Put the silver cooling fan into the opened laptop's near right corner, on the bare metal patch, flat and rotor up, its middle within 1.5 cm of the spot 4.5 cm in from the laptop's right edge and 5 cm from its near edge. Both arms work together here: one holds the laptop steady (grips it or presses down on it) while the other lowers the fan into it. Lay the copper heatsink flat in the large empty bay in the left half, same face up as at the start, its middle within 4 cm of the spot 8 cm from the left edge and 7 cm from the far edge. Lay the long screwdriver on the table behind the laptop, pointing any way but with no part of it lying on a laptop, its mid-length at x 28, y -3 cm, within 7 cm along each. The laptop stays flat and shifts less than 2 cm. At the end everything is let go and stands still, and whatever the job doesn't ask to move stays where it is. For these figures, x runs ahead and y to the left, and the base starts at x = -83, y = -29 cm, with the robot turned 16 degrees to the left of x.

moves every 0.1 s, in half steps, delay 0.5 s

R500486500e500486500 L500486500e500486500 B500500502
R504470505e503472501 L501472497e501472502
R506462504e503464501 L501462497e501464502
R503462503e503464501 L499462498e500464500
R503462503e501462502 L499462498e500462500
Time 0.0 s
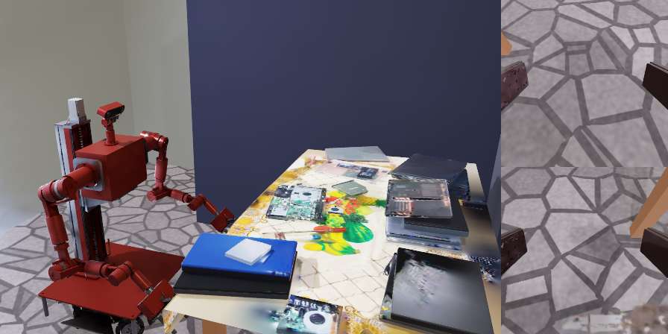C521 R431800607568568475466499406094e314757645 L484811804570567476467501406094e368759850 E500521

R503462503e501462502 L501464497e500462500
R503462503e501462502 L501462497e502462499
R503462501e501464502 L499462498e501464502
R503462503e501464502 L499462498e501464502
R501464504e501464502 L501464497e500464500
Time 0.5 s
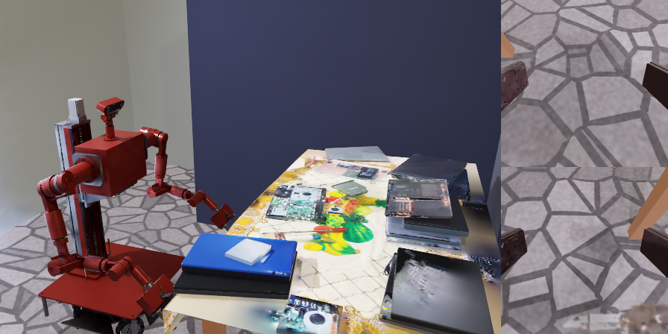C521 R431794607568569475466499406094e314751645 L484804804570567476467501406094e368753850 E500521

R501462504e501462502 L501464497e502462499
R503462503e503462501 L499462498e501462502
R503462503e503462501 L499462498e501462502
R503462503e503464501 L501462497e500464500
R503462503e503464501 L501462497e500464500
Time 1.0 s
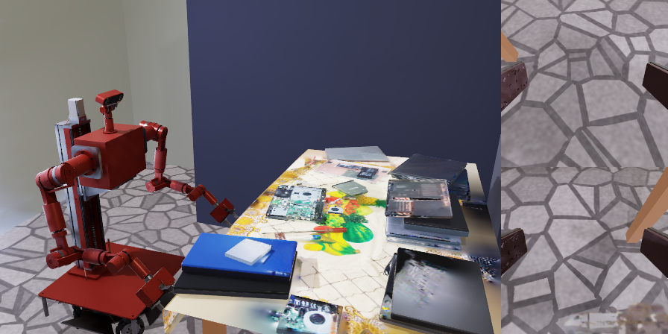C521 R431785607568569475466499406094e314742645 L484795804570567476467501406094e368744850 E500521

R503462503e503464501 L499462498e500464500
R503462503e501462502 L499462498e501462502
R503462503e501462502 L501464497e501462502
R501462504e501462502 L501462497e500462500
R501464502e500464500 L500462500e500464500
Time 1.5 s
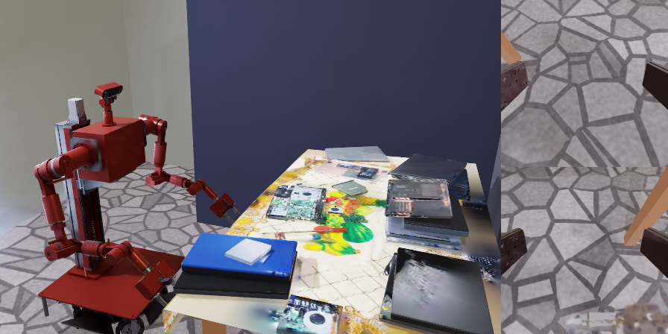C521 R431776607568569475466499406094e314733645 L484787804570567476467501406094e368735850 E500521

R503464503e503464501 L499462498e501464502
R503462503e503462501 L499464498e501462502
R503462503e503462501 L501464497e500462500
R503462503e503464501 L501462497e502464499
R503462501e503464501 L499462498e500464500
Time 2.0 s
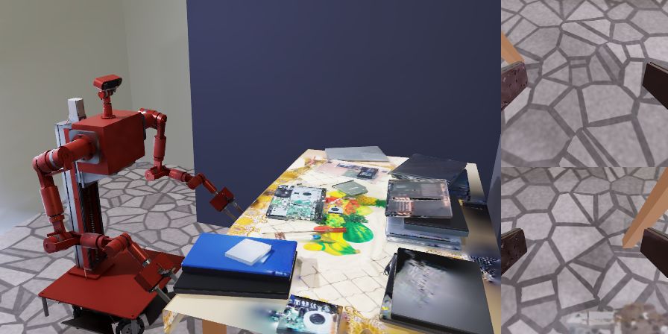C521 R431767607568569475466499406094e314724645 L484778804570567476467501406094e368727850 E500521

R503462501e503462501 L499464498e500462500
R503462503e501462502 L499462498e501462502
R503462503e501462502 L501462497e501462502
R503462503e501464502 L501462497e502464499
R501462504e500464500 L502462499e500464500
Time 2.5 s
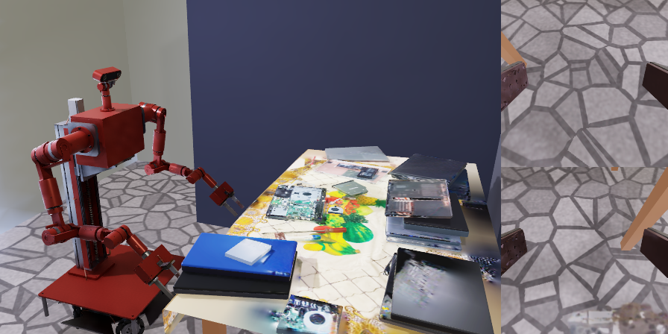C521 R431759607568569475466499406094e314715645 L484769804570567476467501406094e368718850 E500521

R501462504e500464500 L499464498e501464502
R503462503e503462501 L499462498e501462502
R503466503e503466501 L499466498e500466500
R503480503e503480501 L501480497e500480500
R503492503e503492501 L501492497e503492501
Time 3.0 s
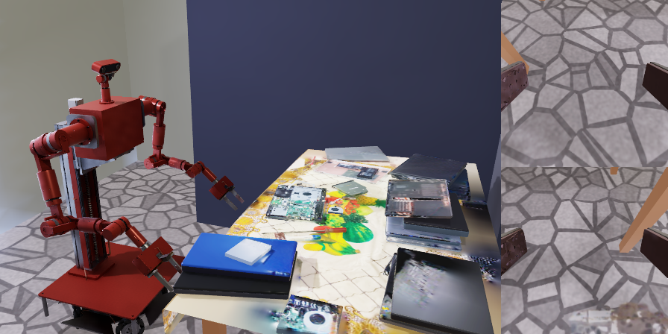C521 R431750607568569475466499406094e314707645 L484761804570567476467501406094e368709850 E500521

R503498501e503498501 Le501498502
Re501498502 Le500498500
R503498503e501498502 Le500498500
R503496503
hold
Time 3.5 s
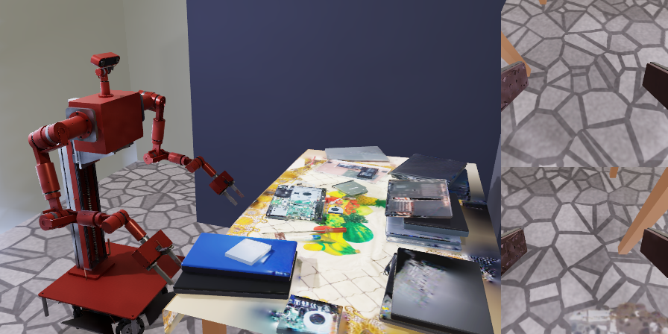C521 R431743607568569475466499406094e314700645 L484754804570567476467500406094e368703850 E500523

hold
hold
E500625
E500625
E500584
E500524
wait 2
R504484511501494502500 L494490489503506501500
R508468523499488504500 L490480478505512502500
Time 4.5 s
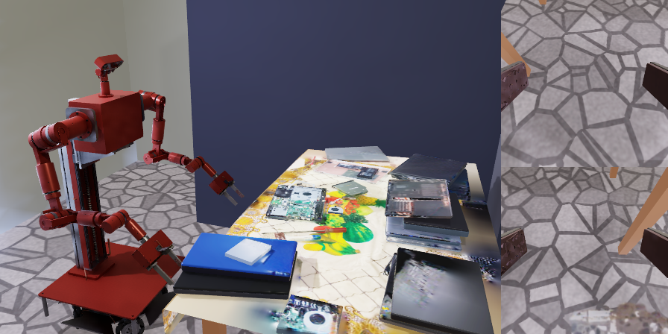C521 R431743607568568475466499406094e314700645 L484754804570567476467500406094e368703850 E500541

R516436539500478506500 L482466460508524504500
R523416554501470508500 L475452445510532503500
R527400560499464509500 L467438429515542506500
R526396565499462511500 L461428416517548507500
R526392565499462511500 L461422412517550507500
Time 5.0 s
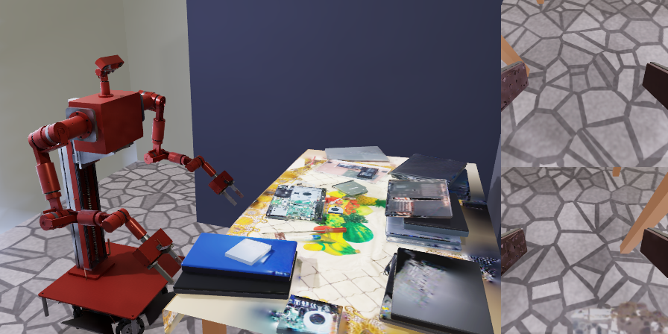C521 R431741609568569477469500405094e316699644 L483753802569568474464501407094e369702851 E500546

R527390567499462511500 L461424412515552507500
R527390567499462511500 L461422412515552507500
R529390566499462511500 L461422412517550507500
R524402559499466511500 L463420411516550505500
R522416552499470509500 L461420410516552505500
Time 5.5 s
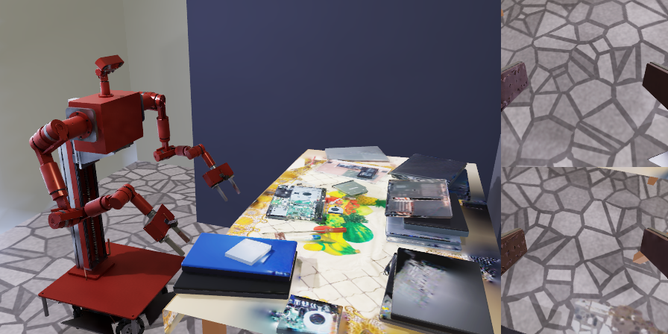C521 R437719624565576498498498400094e330693636 L475739784553575461433509426094e385699857 E500546

R514442535499480504500 L461418410517552507500
R509464520501488502500 L461418410517550507500
R503486509 L460418408515550508500
R501494502 L459420408515552508500
L460422412515550506500
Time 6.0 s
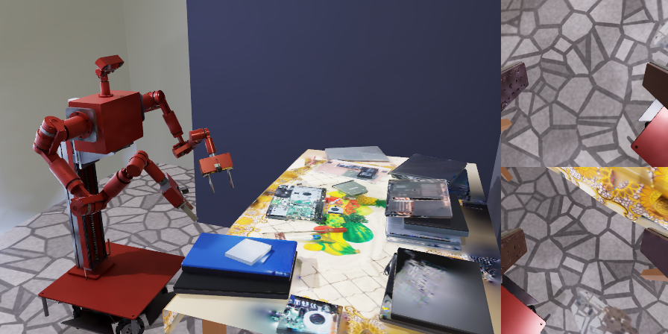C521 R444692640555582517531499405094e353677631 L464719761527585454406511467094e413686847 E500546

Re504500513 L461422416515546506500
Re505502515 L471440438512534504500
L479458456508524504500
L488474472505516503500e504444467
L490478476503512501500e502452476
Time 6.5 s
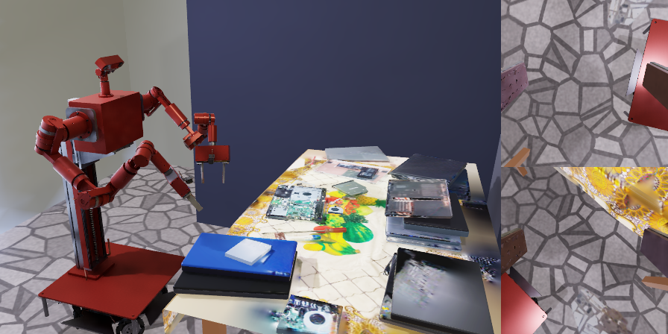C521 R446686645552583522539500408094e360670631 L453700738500592462401506515094e431663822 E500546

L496486489503506501500
L497494497
hold
hold
hold
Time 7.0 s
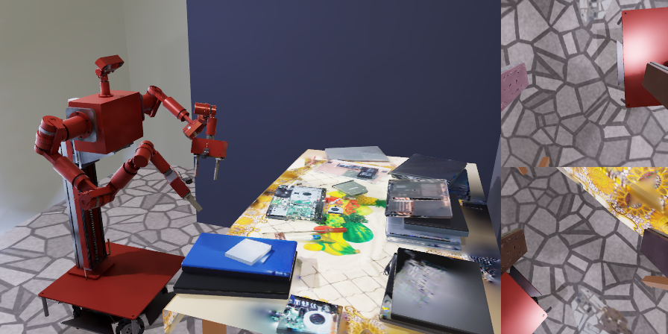C521 R446686645552583522539500408094e360671632 L447689725487595472408500540094e434644804 E500546

B504503498
B508506496
B512508495
B515510496
B516511495
B516511495
B516511495
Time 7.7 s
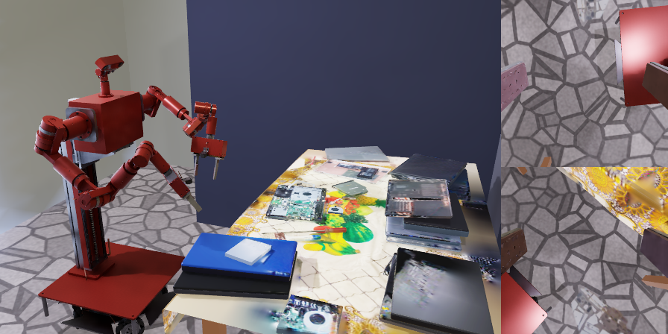C521 R446686645551583522539500408094e361671633 L446688724486595472409499542094e434641802 E500546

B515511495
B515511495
B515511494
B515511495
B515511495
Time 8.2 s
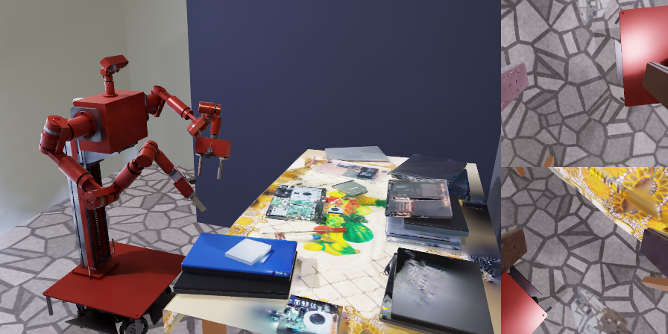C521 R450686645552583521538500408094e365671634 L451688724486595473410499543094e440641802 E500546

B515511494
B515511495
B515511495
B515511494
B516511495
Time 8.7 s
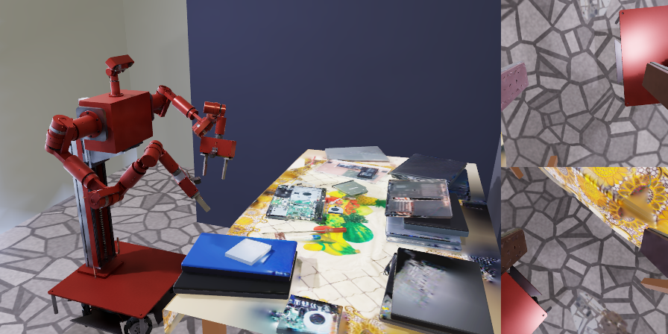C521 R454686645552583521537500407094e369671635 L457688724486595473410499544094e446641802 E500546

B516511495
B516511494
B515511494
B515511495
B515511495
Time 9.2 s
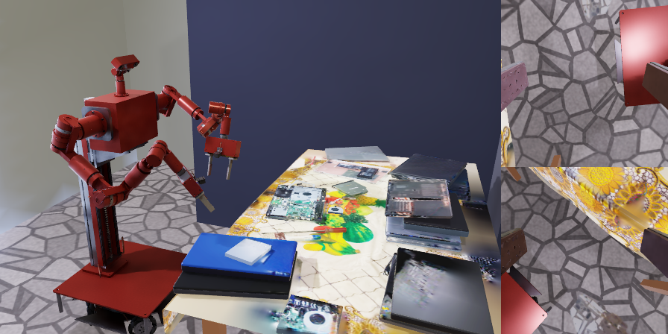C521 R459686645552583520536500407094e373671636 L462688724485595473411499545094e453641802 E500546

B515511495
B515511495
B515511495
B515511494
B515511494
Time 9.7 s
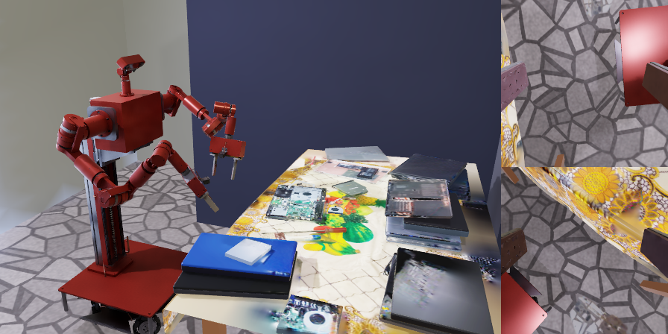C521 R463686644552583519534500406094e377671637 L468688724485595473412499547094e459641802 E500546

B515511495
B515511495
B515511495
B515511495
B515511494
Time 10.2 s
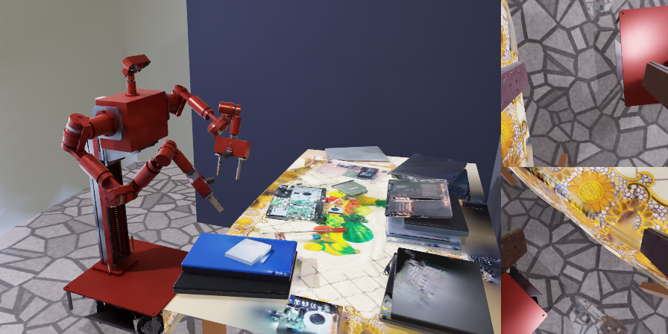C521 R467686644553583518533500406094e381671638 L473688723485595473412499548094e466641802 E500546

B516511494
B516511494
B516511495
B515511495
B515511495
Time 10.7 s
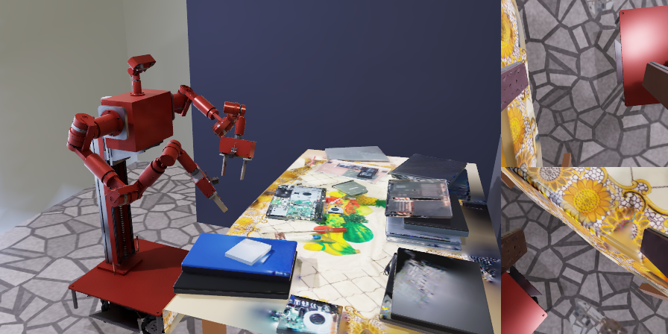C521 R472686644553583518532500405094e386671639 L478688723484595474413499549094e472641802 E500546

B515511495
B515511494
B515511494
B515511495
B515511495
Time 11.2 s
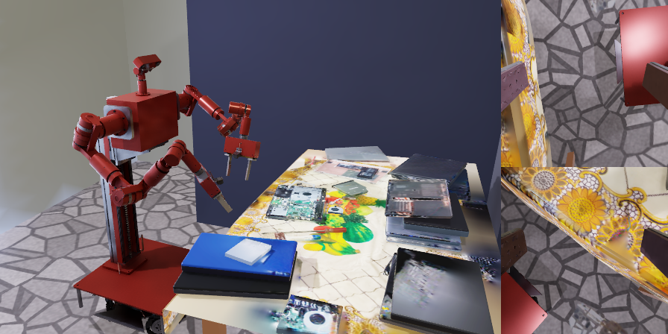C521 R476686644553583517531500405094e390671640 L484688723484595474413499550094e479641802 E500546

B515511495
B515511495
B515511494
B515511494
B515511495
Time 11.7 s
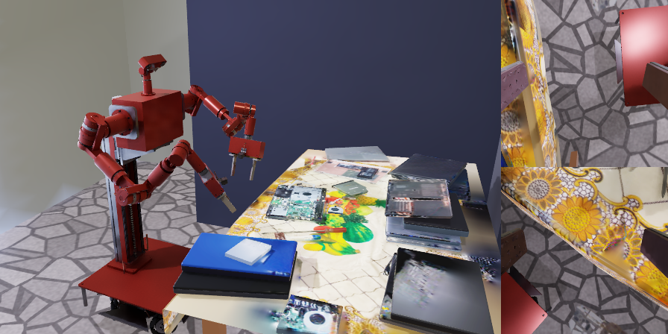C521 R480686643553583516529500404094e394671640 L489688722484595474414499551094e485641801 E500546

B515511495
B515511494
B515511494
B515511495
B516511495
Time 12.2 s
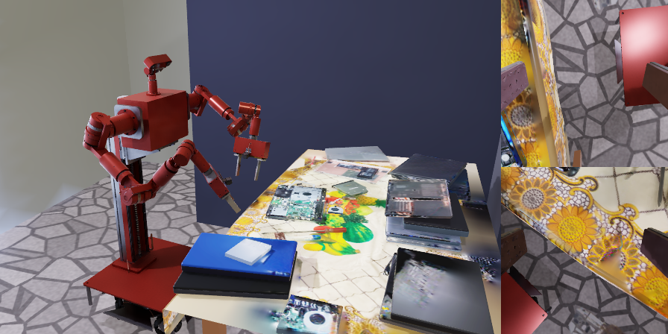C521 R485686643554583515528500404094e398671641 L495688721483595474415499553094e492641801 E500546

B516511495
B516511494
B515511494
B515511495
B515511495
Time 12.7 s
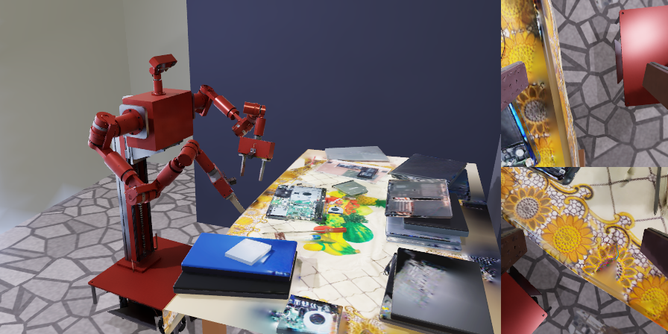C521 R489686642554583515527500404094e403671642 L500688721483595475416499554094e498641800 E500546

B515511495
B515511495
B515511494
B515511494
B515511495
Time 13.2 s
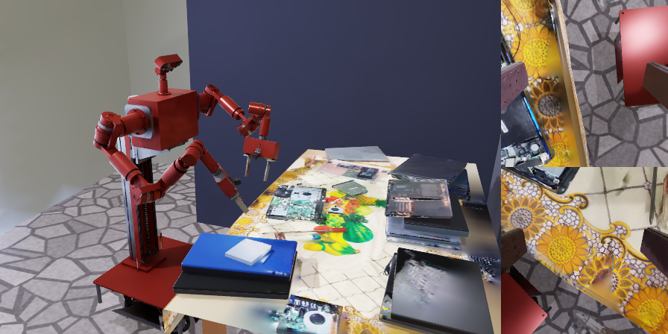C521 R493686642554583514525500403094e407671642 L505688720483595475416499555094e505641799 E500546

B515511495
B515511495
B515511495
B515511495
B515511494
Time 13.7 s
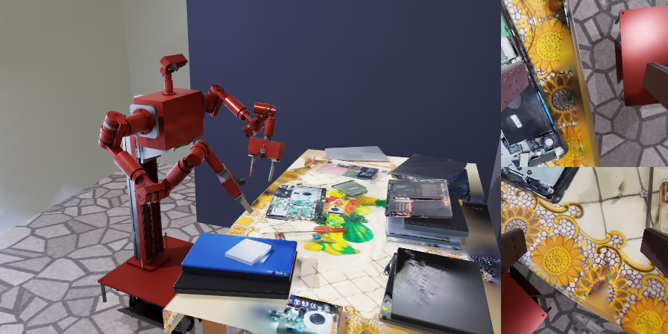C521 R498686641554583513524500403094e411671643 L511688719482595475417499556094e511641798 E500546

B515511494
B515511495
B515511495
B515511495
B515511495
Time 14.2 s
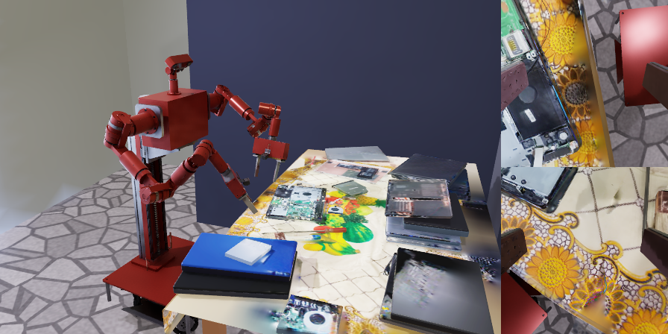C521 R502686640554583512523500403094e416671643 L516688718482595475418499557094e517641798 E500546

B515511494
B515511494
B515511494
B515511495
B515511495
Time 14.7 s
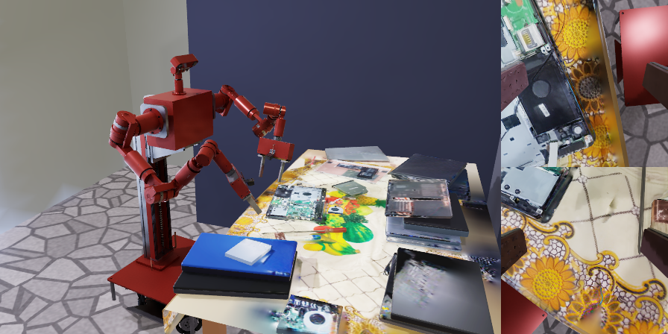C521 R506686640555583512521500402094e420671644 L521688718482595476419499558094e524641797 E500546

B515511495
B515511495
B515511494
B515511494
B515511495
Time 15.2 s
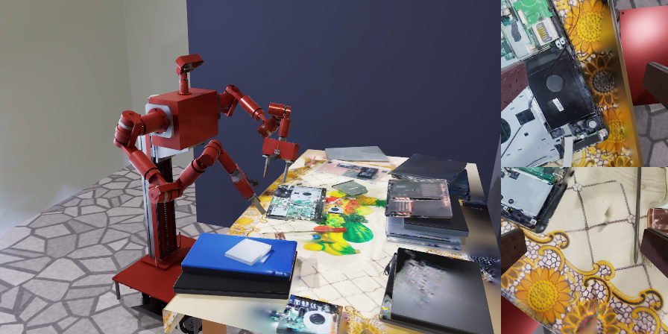C521 R510686639555583511520500402094e424671644 L527688716481595476420499559094e530641795 E500546

B515511495
B515511495
B515511495
B515511494
B515511494
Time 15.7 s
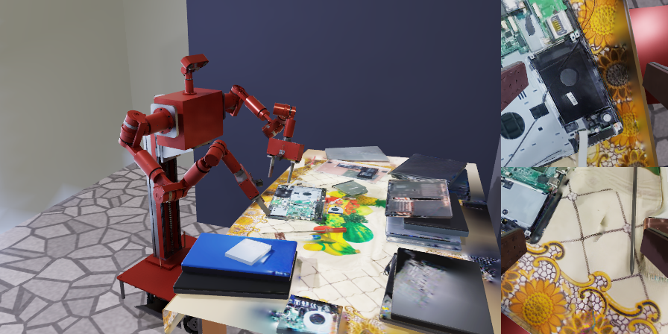C521 R514686638555583510518500402094e428671645 L532688715481595476420499560094e537641794 E500546

B515511495
B515511495
B515511495
B515511494
B515511494
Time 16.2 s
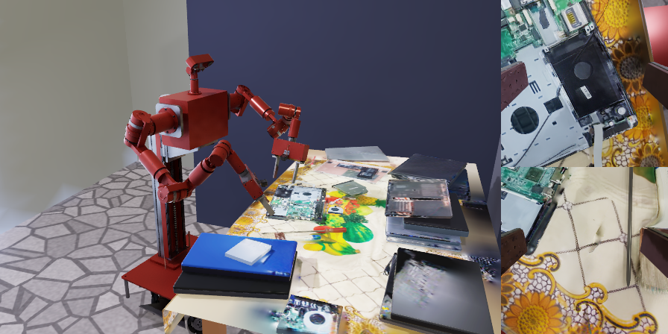C521 R519686637555583509517500401094e433671645 L537688714480595476421499562094e543641793 E500546

B515511495
B515511495
B515511495
B515511495
B515511494
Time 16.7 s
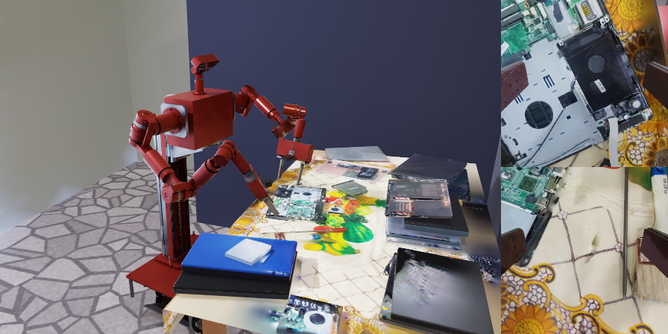C521 R523686636555583509516500401094e437671645 L542688713480595477422499563094e549641792 E500546

B515512494
B515512495
B515511495
B516511495
B516511495
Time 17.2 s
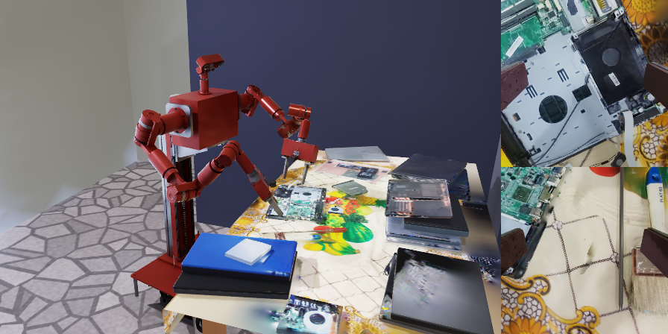C521 R527686635555583508514500401094e441671645 L548688712480595477423499564094e556641790 E500546

B515511494
B515511494
B515511494
B515511495
B515511495
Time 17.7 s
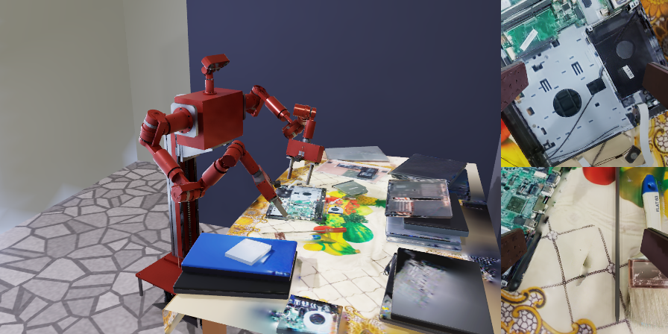C521 R531686634555583507513500401094e446671645 L553688710480595477424499565094e562641789 E500546

B515511495
B515511495
B515511494
B515511494
B515511495
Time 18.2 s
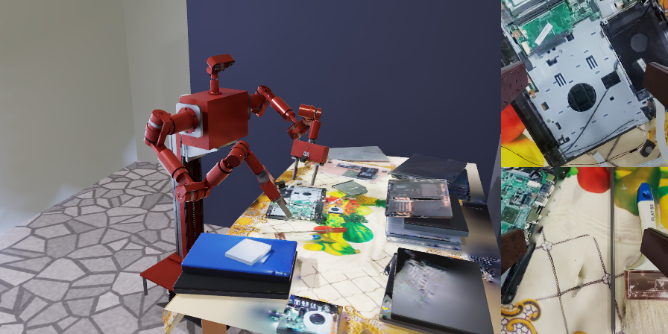C521 R535686633555583506512500401094e450671645 L558688709479595477425499566094e568641787 E500546

B515511495
B515511495
B515511495
B515512494
B515512494
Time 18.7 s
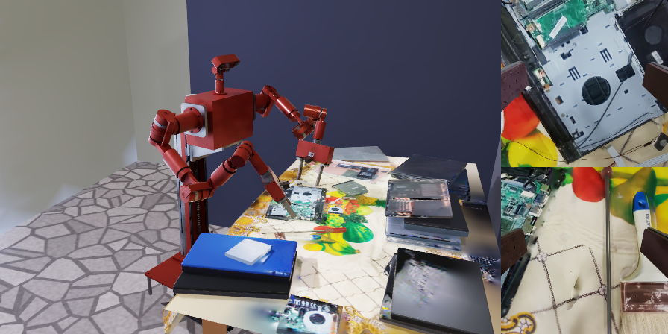C521 R539686631556583506510500401094e454671645 L563688707479595478426499567094e575641786 E500546

B515512495
B515511495
B515511495
B515511495
B515511494
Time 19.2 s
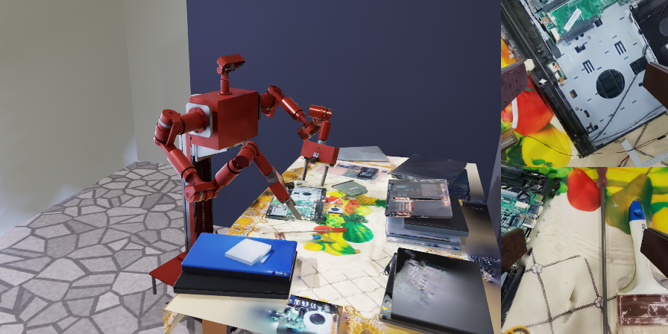C521 R544686630556583505509500400094e459671645 L568688706479595478427499568094e581641784 E500546

B515511494
B515511495
B515511495
B515511495
B515511495
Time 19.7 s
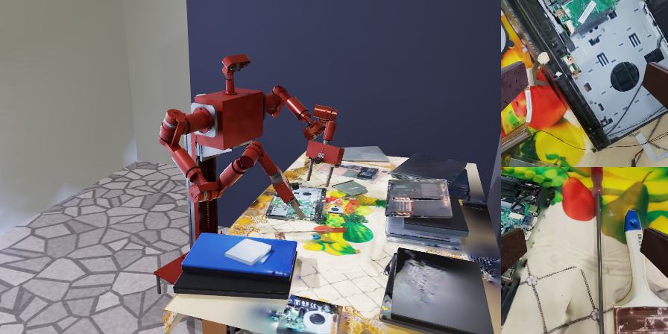C521 R548686629556583504508500400094e463671645 L574688704478595478427499569094e587641782 E500546

B515511494
B515511494
B515511495
B511508496
B507505498
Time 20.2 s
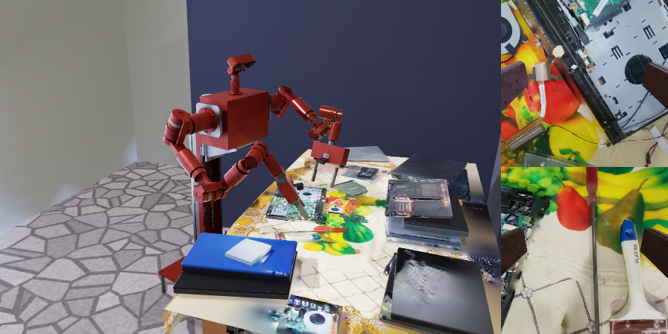C521 R552686628556583503506500400094e467671645 L579688702478595479428499570094e593641780 E500546

hold
hold
hold
hold
R514512499500498500473 L517510496499500498471
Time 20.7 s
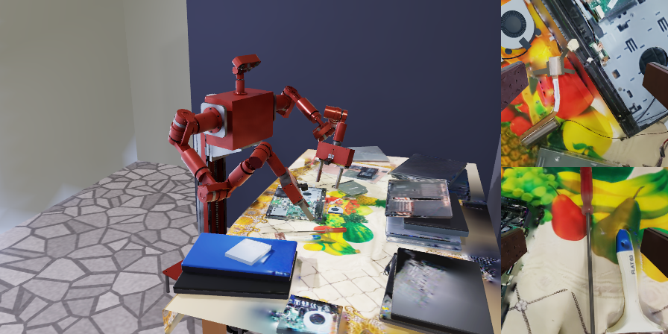C521 R556686626556583503505500400094e471671645 L583688701478595479429499571094e599641778 E500546

R530526496500498500473 L534522491499498498471
R539536497500496500460 L546534491500498500460
R542542497500494500463 L551540490498498501460
R527536498500498500476 L533536493498498501471
R510528500500500500491 L512530498500498500488
R502514499500500500495 L502516499500500500495
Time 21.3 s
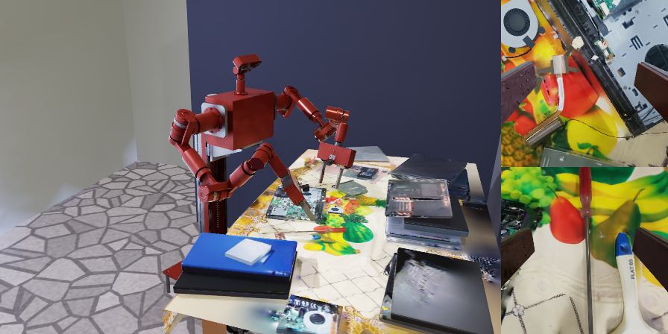C521 R558688626556583503505500400076e472671645 L586689700478595479430500571074e600641778 E500546

hold
hold
hold
hold
R501514502 L502514499502498499500
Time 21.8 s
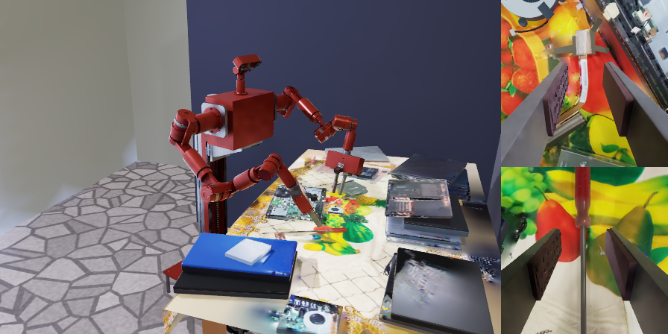C521 R564697625556583505508500400035e473672647 L594698698478595478428500570027e600642779 E500546

R503532500500498500500 L503532497
R500534500 L502534499
R500528500 L501530502
R500514500 L500516500
R498504501
R500500500500500500467 L500498500500500500474
R501500502500500500467 L501498502500500500474
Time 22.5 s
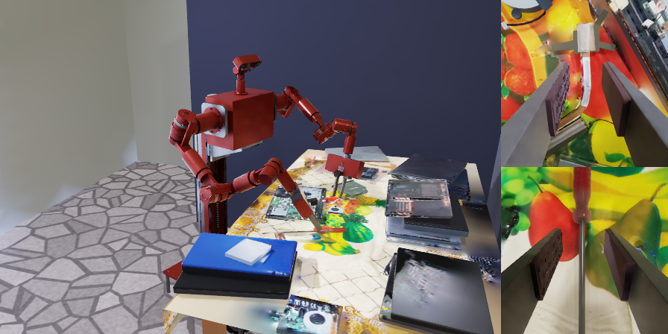C521 R565701625556583505508500400033e472673648 L595702698479595478428500569025e600643779 E500546

R500498500500500500482 L501498502500500500489
L500498500500500500492
L500498500500498500492
L500500500500500500492
R500478500 L504478499
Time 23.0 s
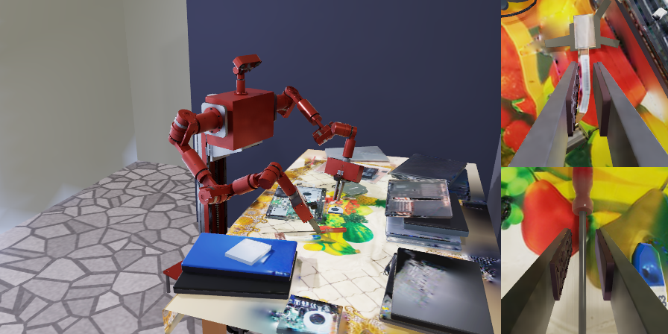C521 R565704625556583505509500400012e471675649 L594705698478595478428500569009e599645779 E500546

R500456500 L509456498
R503452500 L506450498
R500456500 L502454499
R500474500 L500474500
R502490499e511494507 L500492500
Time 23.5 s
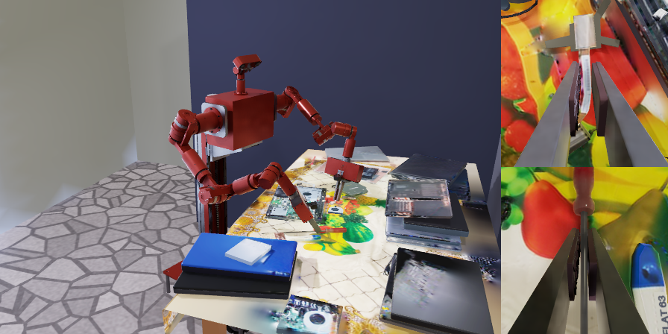C521 R564704625555583505509500400005e472674648 L595705698479595478428500569008e599645779 E500546

Re506498508
hold
hold
hold
hold
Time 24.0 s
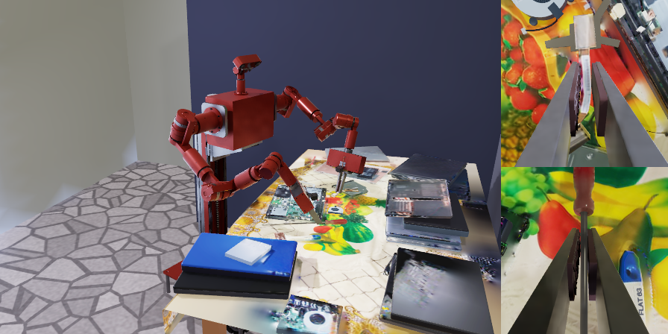C521 R565695625555583505509500400005e474670646 L596695697479595478428501570008e600639778 E500546

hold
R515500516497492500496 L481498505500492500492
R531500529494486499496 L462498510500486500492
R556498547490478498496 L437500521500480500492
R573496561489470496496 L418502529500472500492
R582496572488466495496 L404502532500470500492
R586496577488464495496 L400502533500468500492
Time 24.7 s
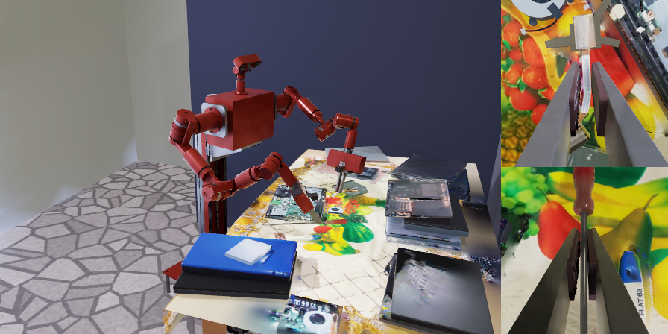C521 R565695625555583505510500400005e476670648 L595695697479595477427501568008e600641778 E500546

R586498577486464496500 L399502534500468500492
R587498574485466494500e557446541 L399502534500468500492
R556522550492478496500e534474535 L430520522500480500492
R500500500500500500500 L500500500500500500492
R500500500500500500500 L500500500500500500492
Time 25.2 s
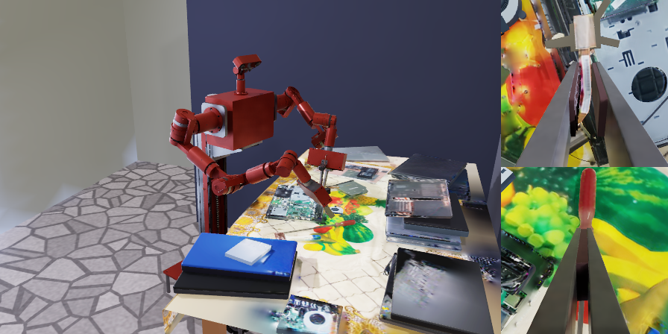C521 R581695639556582511533490406000e484665653 L575695703485595473413500549008e598653781 E500546

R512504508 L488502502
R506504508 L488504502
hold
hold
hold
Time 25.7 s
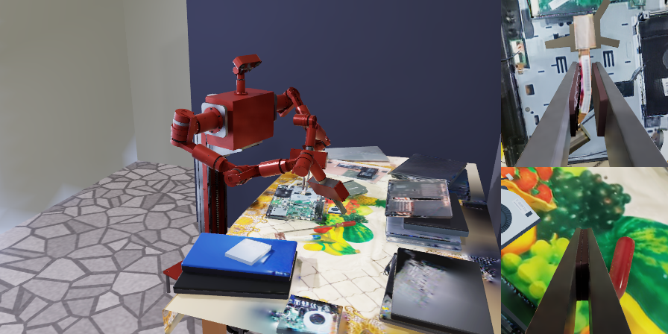C521 R595697651555582516550482415000e493658659 L561697709490595471405500532008e590662781 E500546

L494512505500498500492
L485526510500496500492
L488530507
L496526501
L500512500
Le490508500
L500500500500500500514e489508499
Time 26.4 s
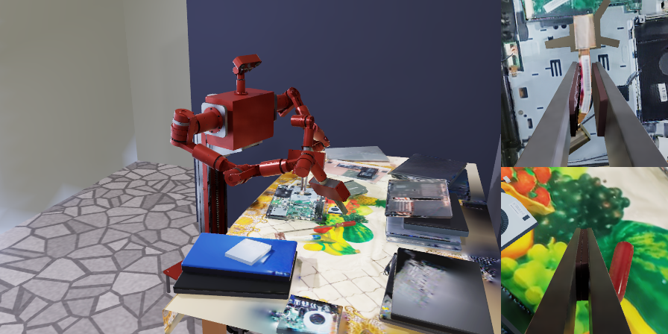C521 R596698652555582516551482416000e493658659 L558699709491595471405500531008e589663781 E500546

L500500500500500500512
L500498500500500500506
hold
hold
hold
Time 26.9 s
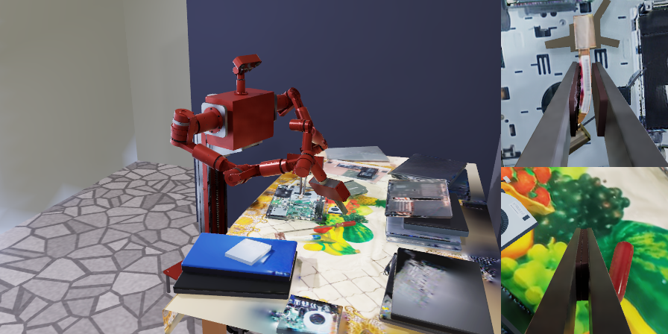C521 R596698652555582516551482416000e493658659 L557703710491595471405500530011e588667783 E500546

R485496489504508502514 L496474508
R472492472508514504508 L496448517
R452490451512522505513 L487464547500498500485
R438488437516530507510 L480492576500496500485
R437490438518532509516 L486518553500498500491
R440492443516528507511e480514485 L495530517
R464508465510516502506e487514500 L500518503e486520511
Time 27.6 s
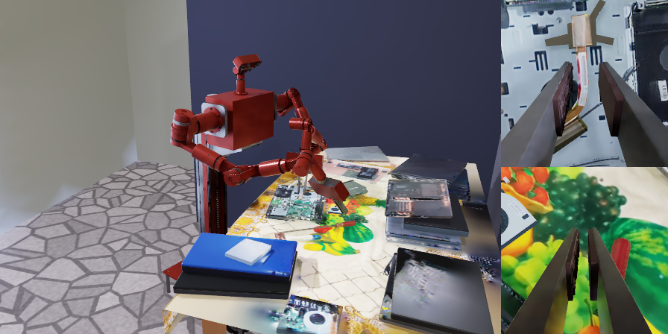C521 R594697650555582516548484414008e492659658 L557700711491595471405500530020e587667783 E500546

R486524486504508502500 L500504503e483514501
R496518498
R500504500
hold
hold
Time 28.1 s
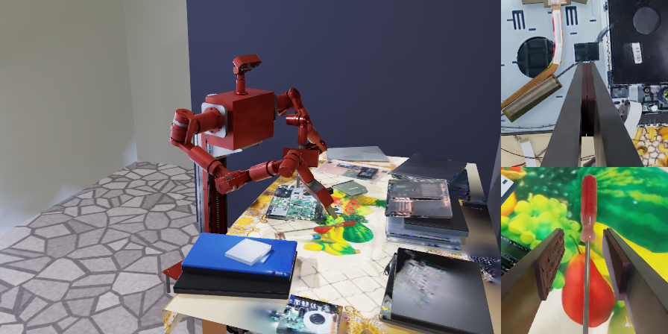C521 R580695636554583514526499404031e486663653 L554700722491595470404500528000e587671786 E500546

R497516500
R494532502502498499500
R495534504
R498528501
R500516500
R500504500
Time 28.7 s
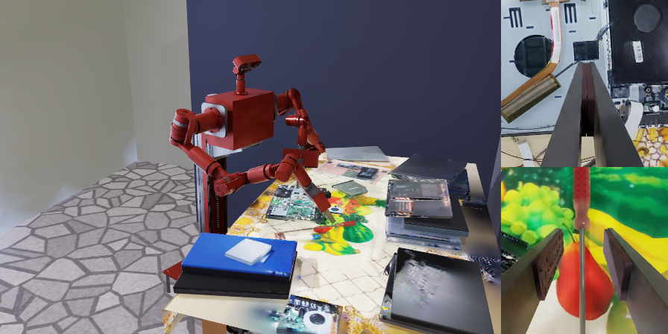C521 R578698635554583513524500403032e485665654 L554700722491595470404500528000e586673786 E500546

R500498500500500500468
R500498500500498500468
R500500500500500500483
hold
hold
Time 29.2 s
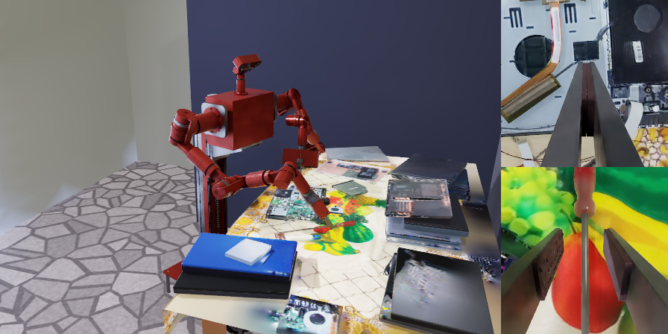C521 R578704635554583514525501403032e483668655 L554700722491595470404500528000e586673786 E500546

hold
R500478500
R500456500
R502452499
R502456499
R500474500
R500490500
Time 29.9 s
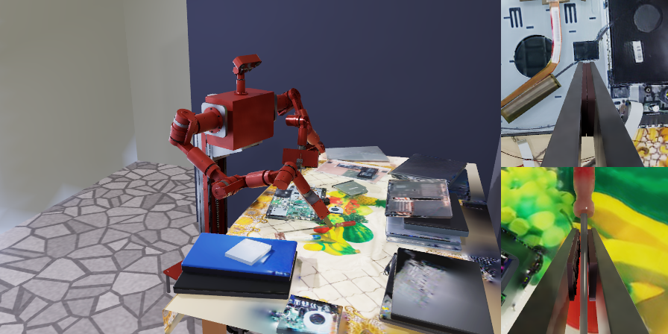C521 R578704635554583515525501403005e483668655 L554700722491595470404500528000e586673786 E500546

hold
hold
hold
hold
hold
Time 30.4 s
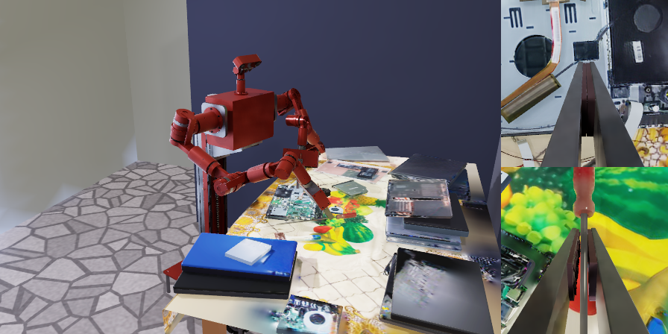C521 R578695635554583514525500403005e485664653 L554700722491595470404500528000e586673786 E500546

hold
R516500513496492498496
R532500526492486496496
R554498547488478495496
R568498561484470493496
R573500567481468492496
R573504567481468492496
R547524544488480495496
R518544519496492498496
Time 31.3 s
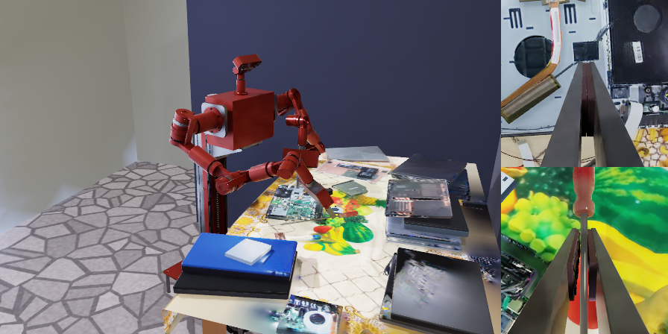C521 R582695639554583515531496405005e487662655 L554700722491595470404500528000e586673786 E500546

R505540503
R501528502
R500512500
hold
R500500500500500500514
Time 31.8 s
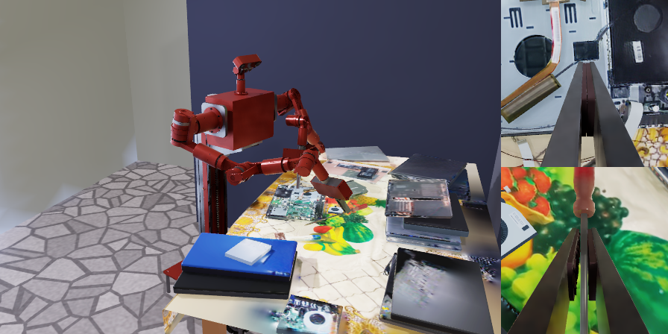C521 R598699653556581517552481417005e495656661 L554700722491595470404500528000e586673786 E500546

R500500500500500500511
hold
hold
hold
hold
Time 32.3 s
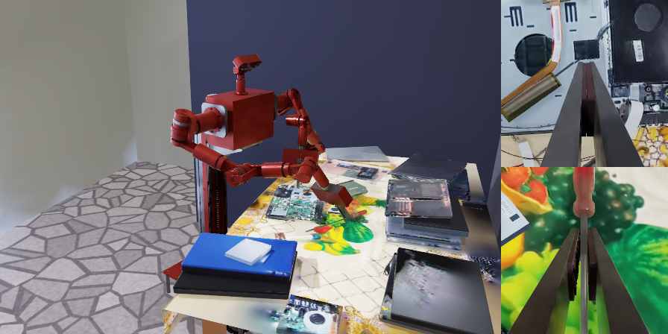C521 R598704654555582517553481417008e494658662 L554700722491595470404500528000e585673787 E500546

R490474498
R482452494
R481456508503520503511
R480468526506538508511
R483486540509542511517
R489496540509544511513
R491500543508546509518
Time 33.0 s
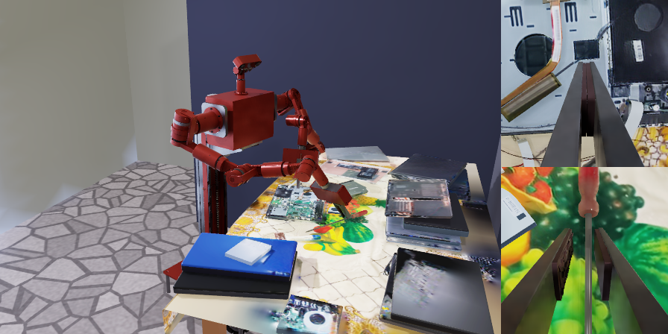C521 R597702654555582517553481418017e494659663 L554700722491595470404500528000e585673787 E500546

R491498543508546509514
R490498542509546511518
R492498540509546511513
R493500539508542509516
R492500535506538508511
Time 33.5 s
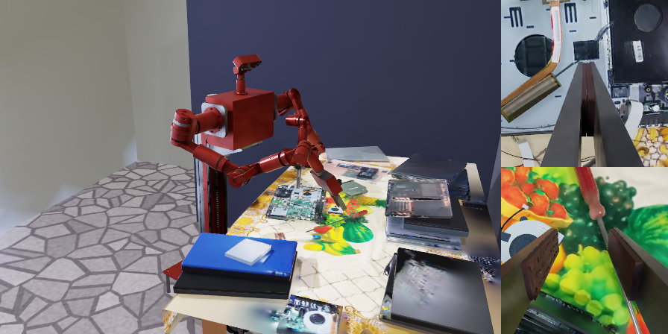C521 R593695660553585503521491403044e495662670 L554700722491595470404500528000e586673787 E500546

R495512522504524505507
R497522513503512503500e499502498
R498516504e497502490
R500504500
hold
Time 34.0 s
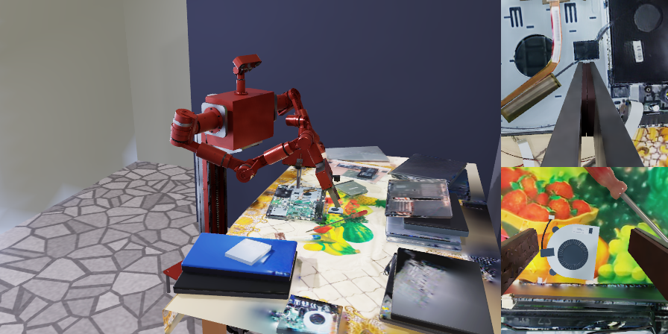C521 R591695670543590490479499402076e499660681 L554700722491595470404500528000e586673787 E500546

hold
hold
R498516501 L497506500
R498532501 L496514501
R498534501 L497516503
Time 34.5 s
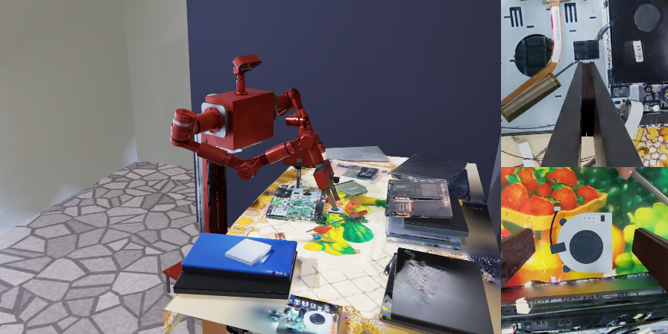C521 R590699673540591487471500404080e499659683 L554700722491595470404500528000e585673787 E500546

R500528500 L498512501
R500514500 L500508500e485514504
Re497502484 L500508500e483514504
R500500500499500498469e497500484 L498504501
R502498499499500498469
R500500500500500500482
R500500500500500500491
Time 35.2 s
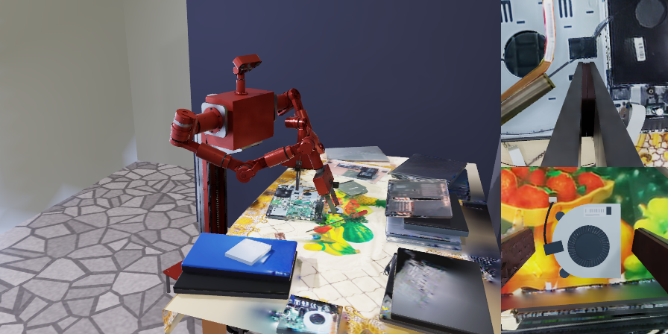C521 R590705674540591488471500404080e498662683 L553703722491595470404500528000e585674788 E500546

R500498500500500500491
R500498500500500500491
R500478500
R500458500
R500452500
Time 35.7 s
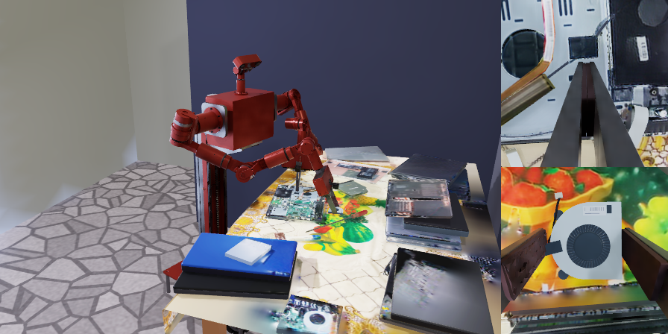C521 R590705673541590487471500404058e498662681 L553704722491595470404500528000e583676788 E500546

R500456500
R500474500
R501490502 Le492504499
Le492504499
hold
hold
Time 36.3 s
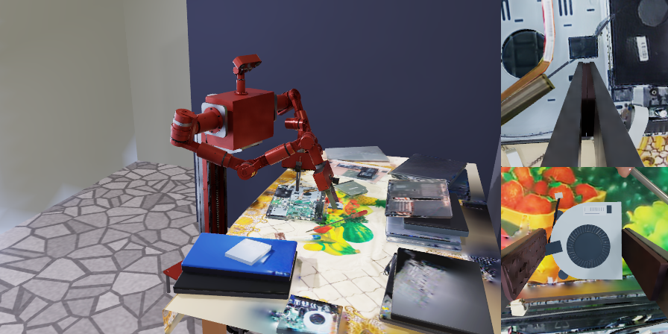C521 R590699673540591487471499404058e499660680 L553704722491595470404500528000e583676788 E500546

hold
R482500497 L500500500
R463500496 L500502500
R432502493500498500490
R407502491500496500490
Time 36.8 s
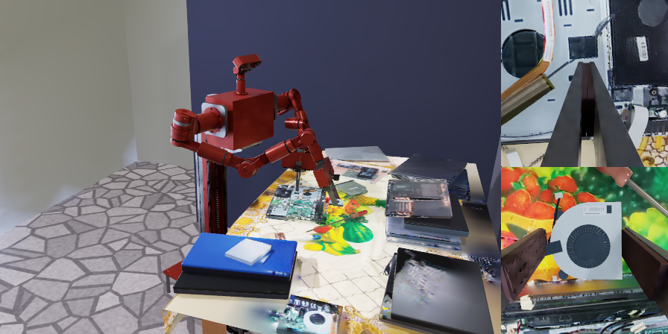C521 R590696673541590487471499404058e499659680 L553704722491595470404500528000e582677788 E500546

R392506487
R385504488501496502490e444556463
R382504488e442550457
R383504487498496501490 Le489506499
R385502488 Le487506500
R385500488500496500490
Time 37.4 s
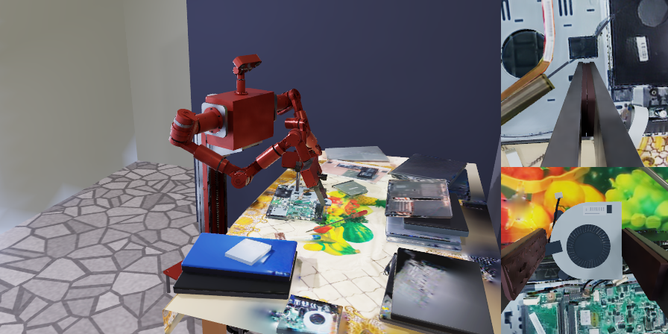C521 R574695672541590488472500404058e492669678 L553704722491595470404500528000e582677789 E500546

R396504489
R409510489
R448520493
R482530497e464518491
R494518499e480508491
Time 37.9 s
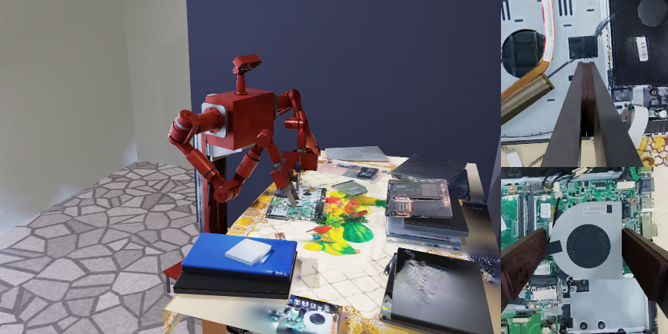C521 R544696670541590489476499403058e478682670 L553704722491595470404500528000e580677788 E500546

R497504500
hold
hold
R503506497500498500490
R506514498
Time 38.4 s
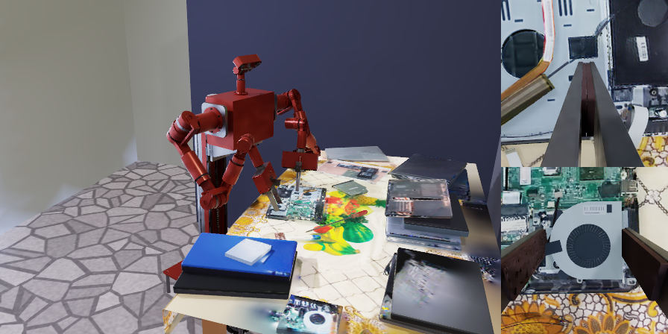C521 R528700668541591490477500403058e467689667 L553704722491595470404500528000e580677788 E500546

R504514499
R500512500
R500506500
hold
hold
hold
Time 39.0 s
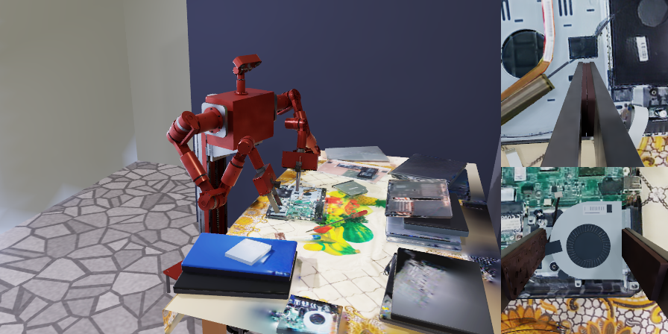C521 R529702668542590490477500403058e465690667 L553704722491595470404500528000e580678788 E500546

R500500500500498500514
R500500500500498500508
hold
hold
hold
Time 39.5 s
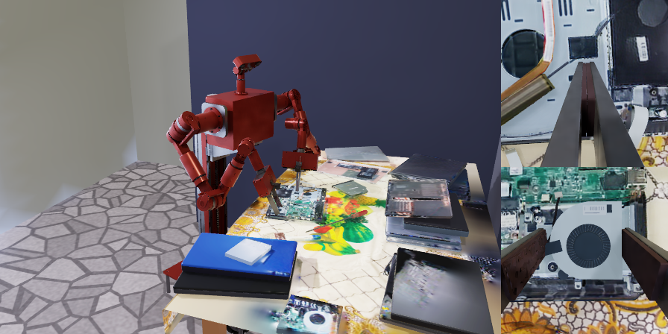C521 R529703668541590490477500403058e463691667 L553704722491595470404500528000e580678788 E500546

hold
hold
R500476500
R500452500
R517432486500502500508 L500480500
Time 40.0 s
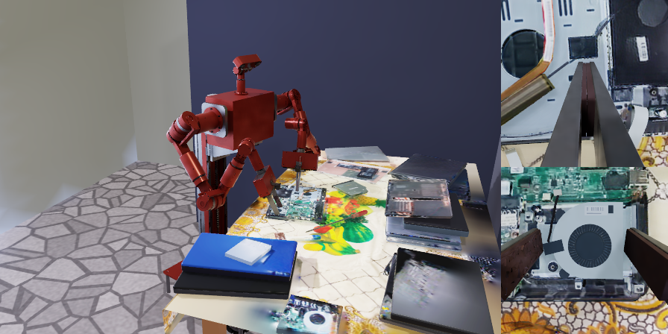C521 R529704668541591490478499402067e464690667 L553704722491595470404500528000e580677788 E500546

R532420476500500500508 L500458500
R531432478500500500509 L508438491500500500534
R523448481500500500506 L517426483500500500534
R512472490 L517436483500500500540
R503490497 L516452487500500500529e532452482
Re495498491 L509474492499500498514e529468494
Re495498491 L506490498
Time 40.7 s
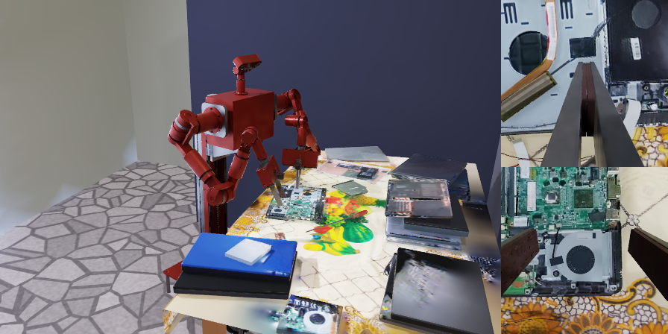C521 R533690664541591490478499403075e475681663 L554699722491595471404500528006e581675786 E500546

hold
hold
hold
hold
hold
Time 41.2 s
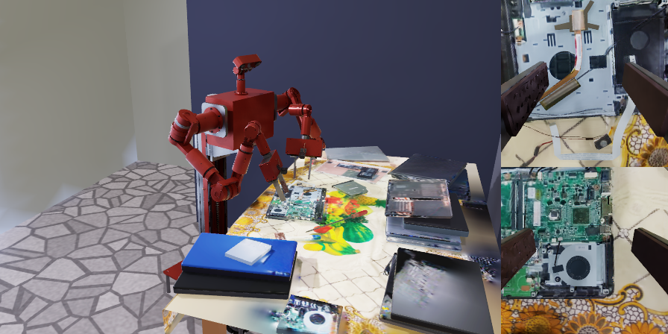C521 R535685663541591491478500402079e479676660 L557687719492595470404501528060e585665779 E500546

hold
hold
hold
hold
hold
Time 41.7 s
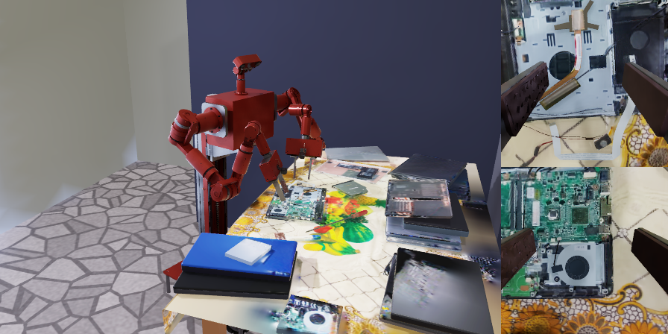C521 R535685663541591491478500402079e479676660 L557687719492595470404501528060e585665779 E500546

hold
hold
hold
hold
hold
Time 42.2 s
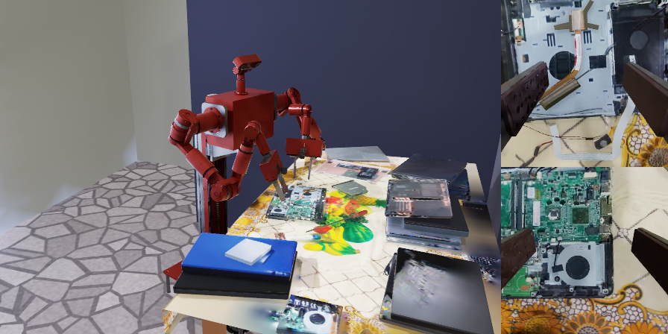C521 R535685663541591491478500402079e479676660 L557687719492595470404501528060e585665779 E500546

done
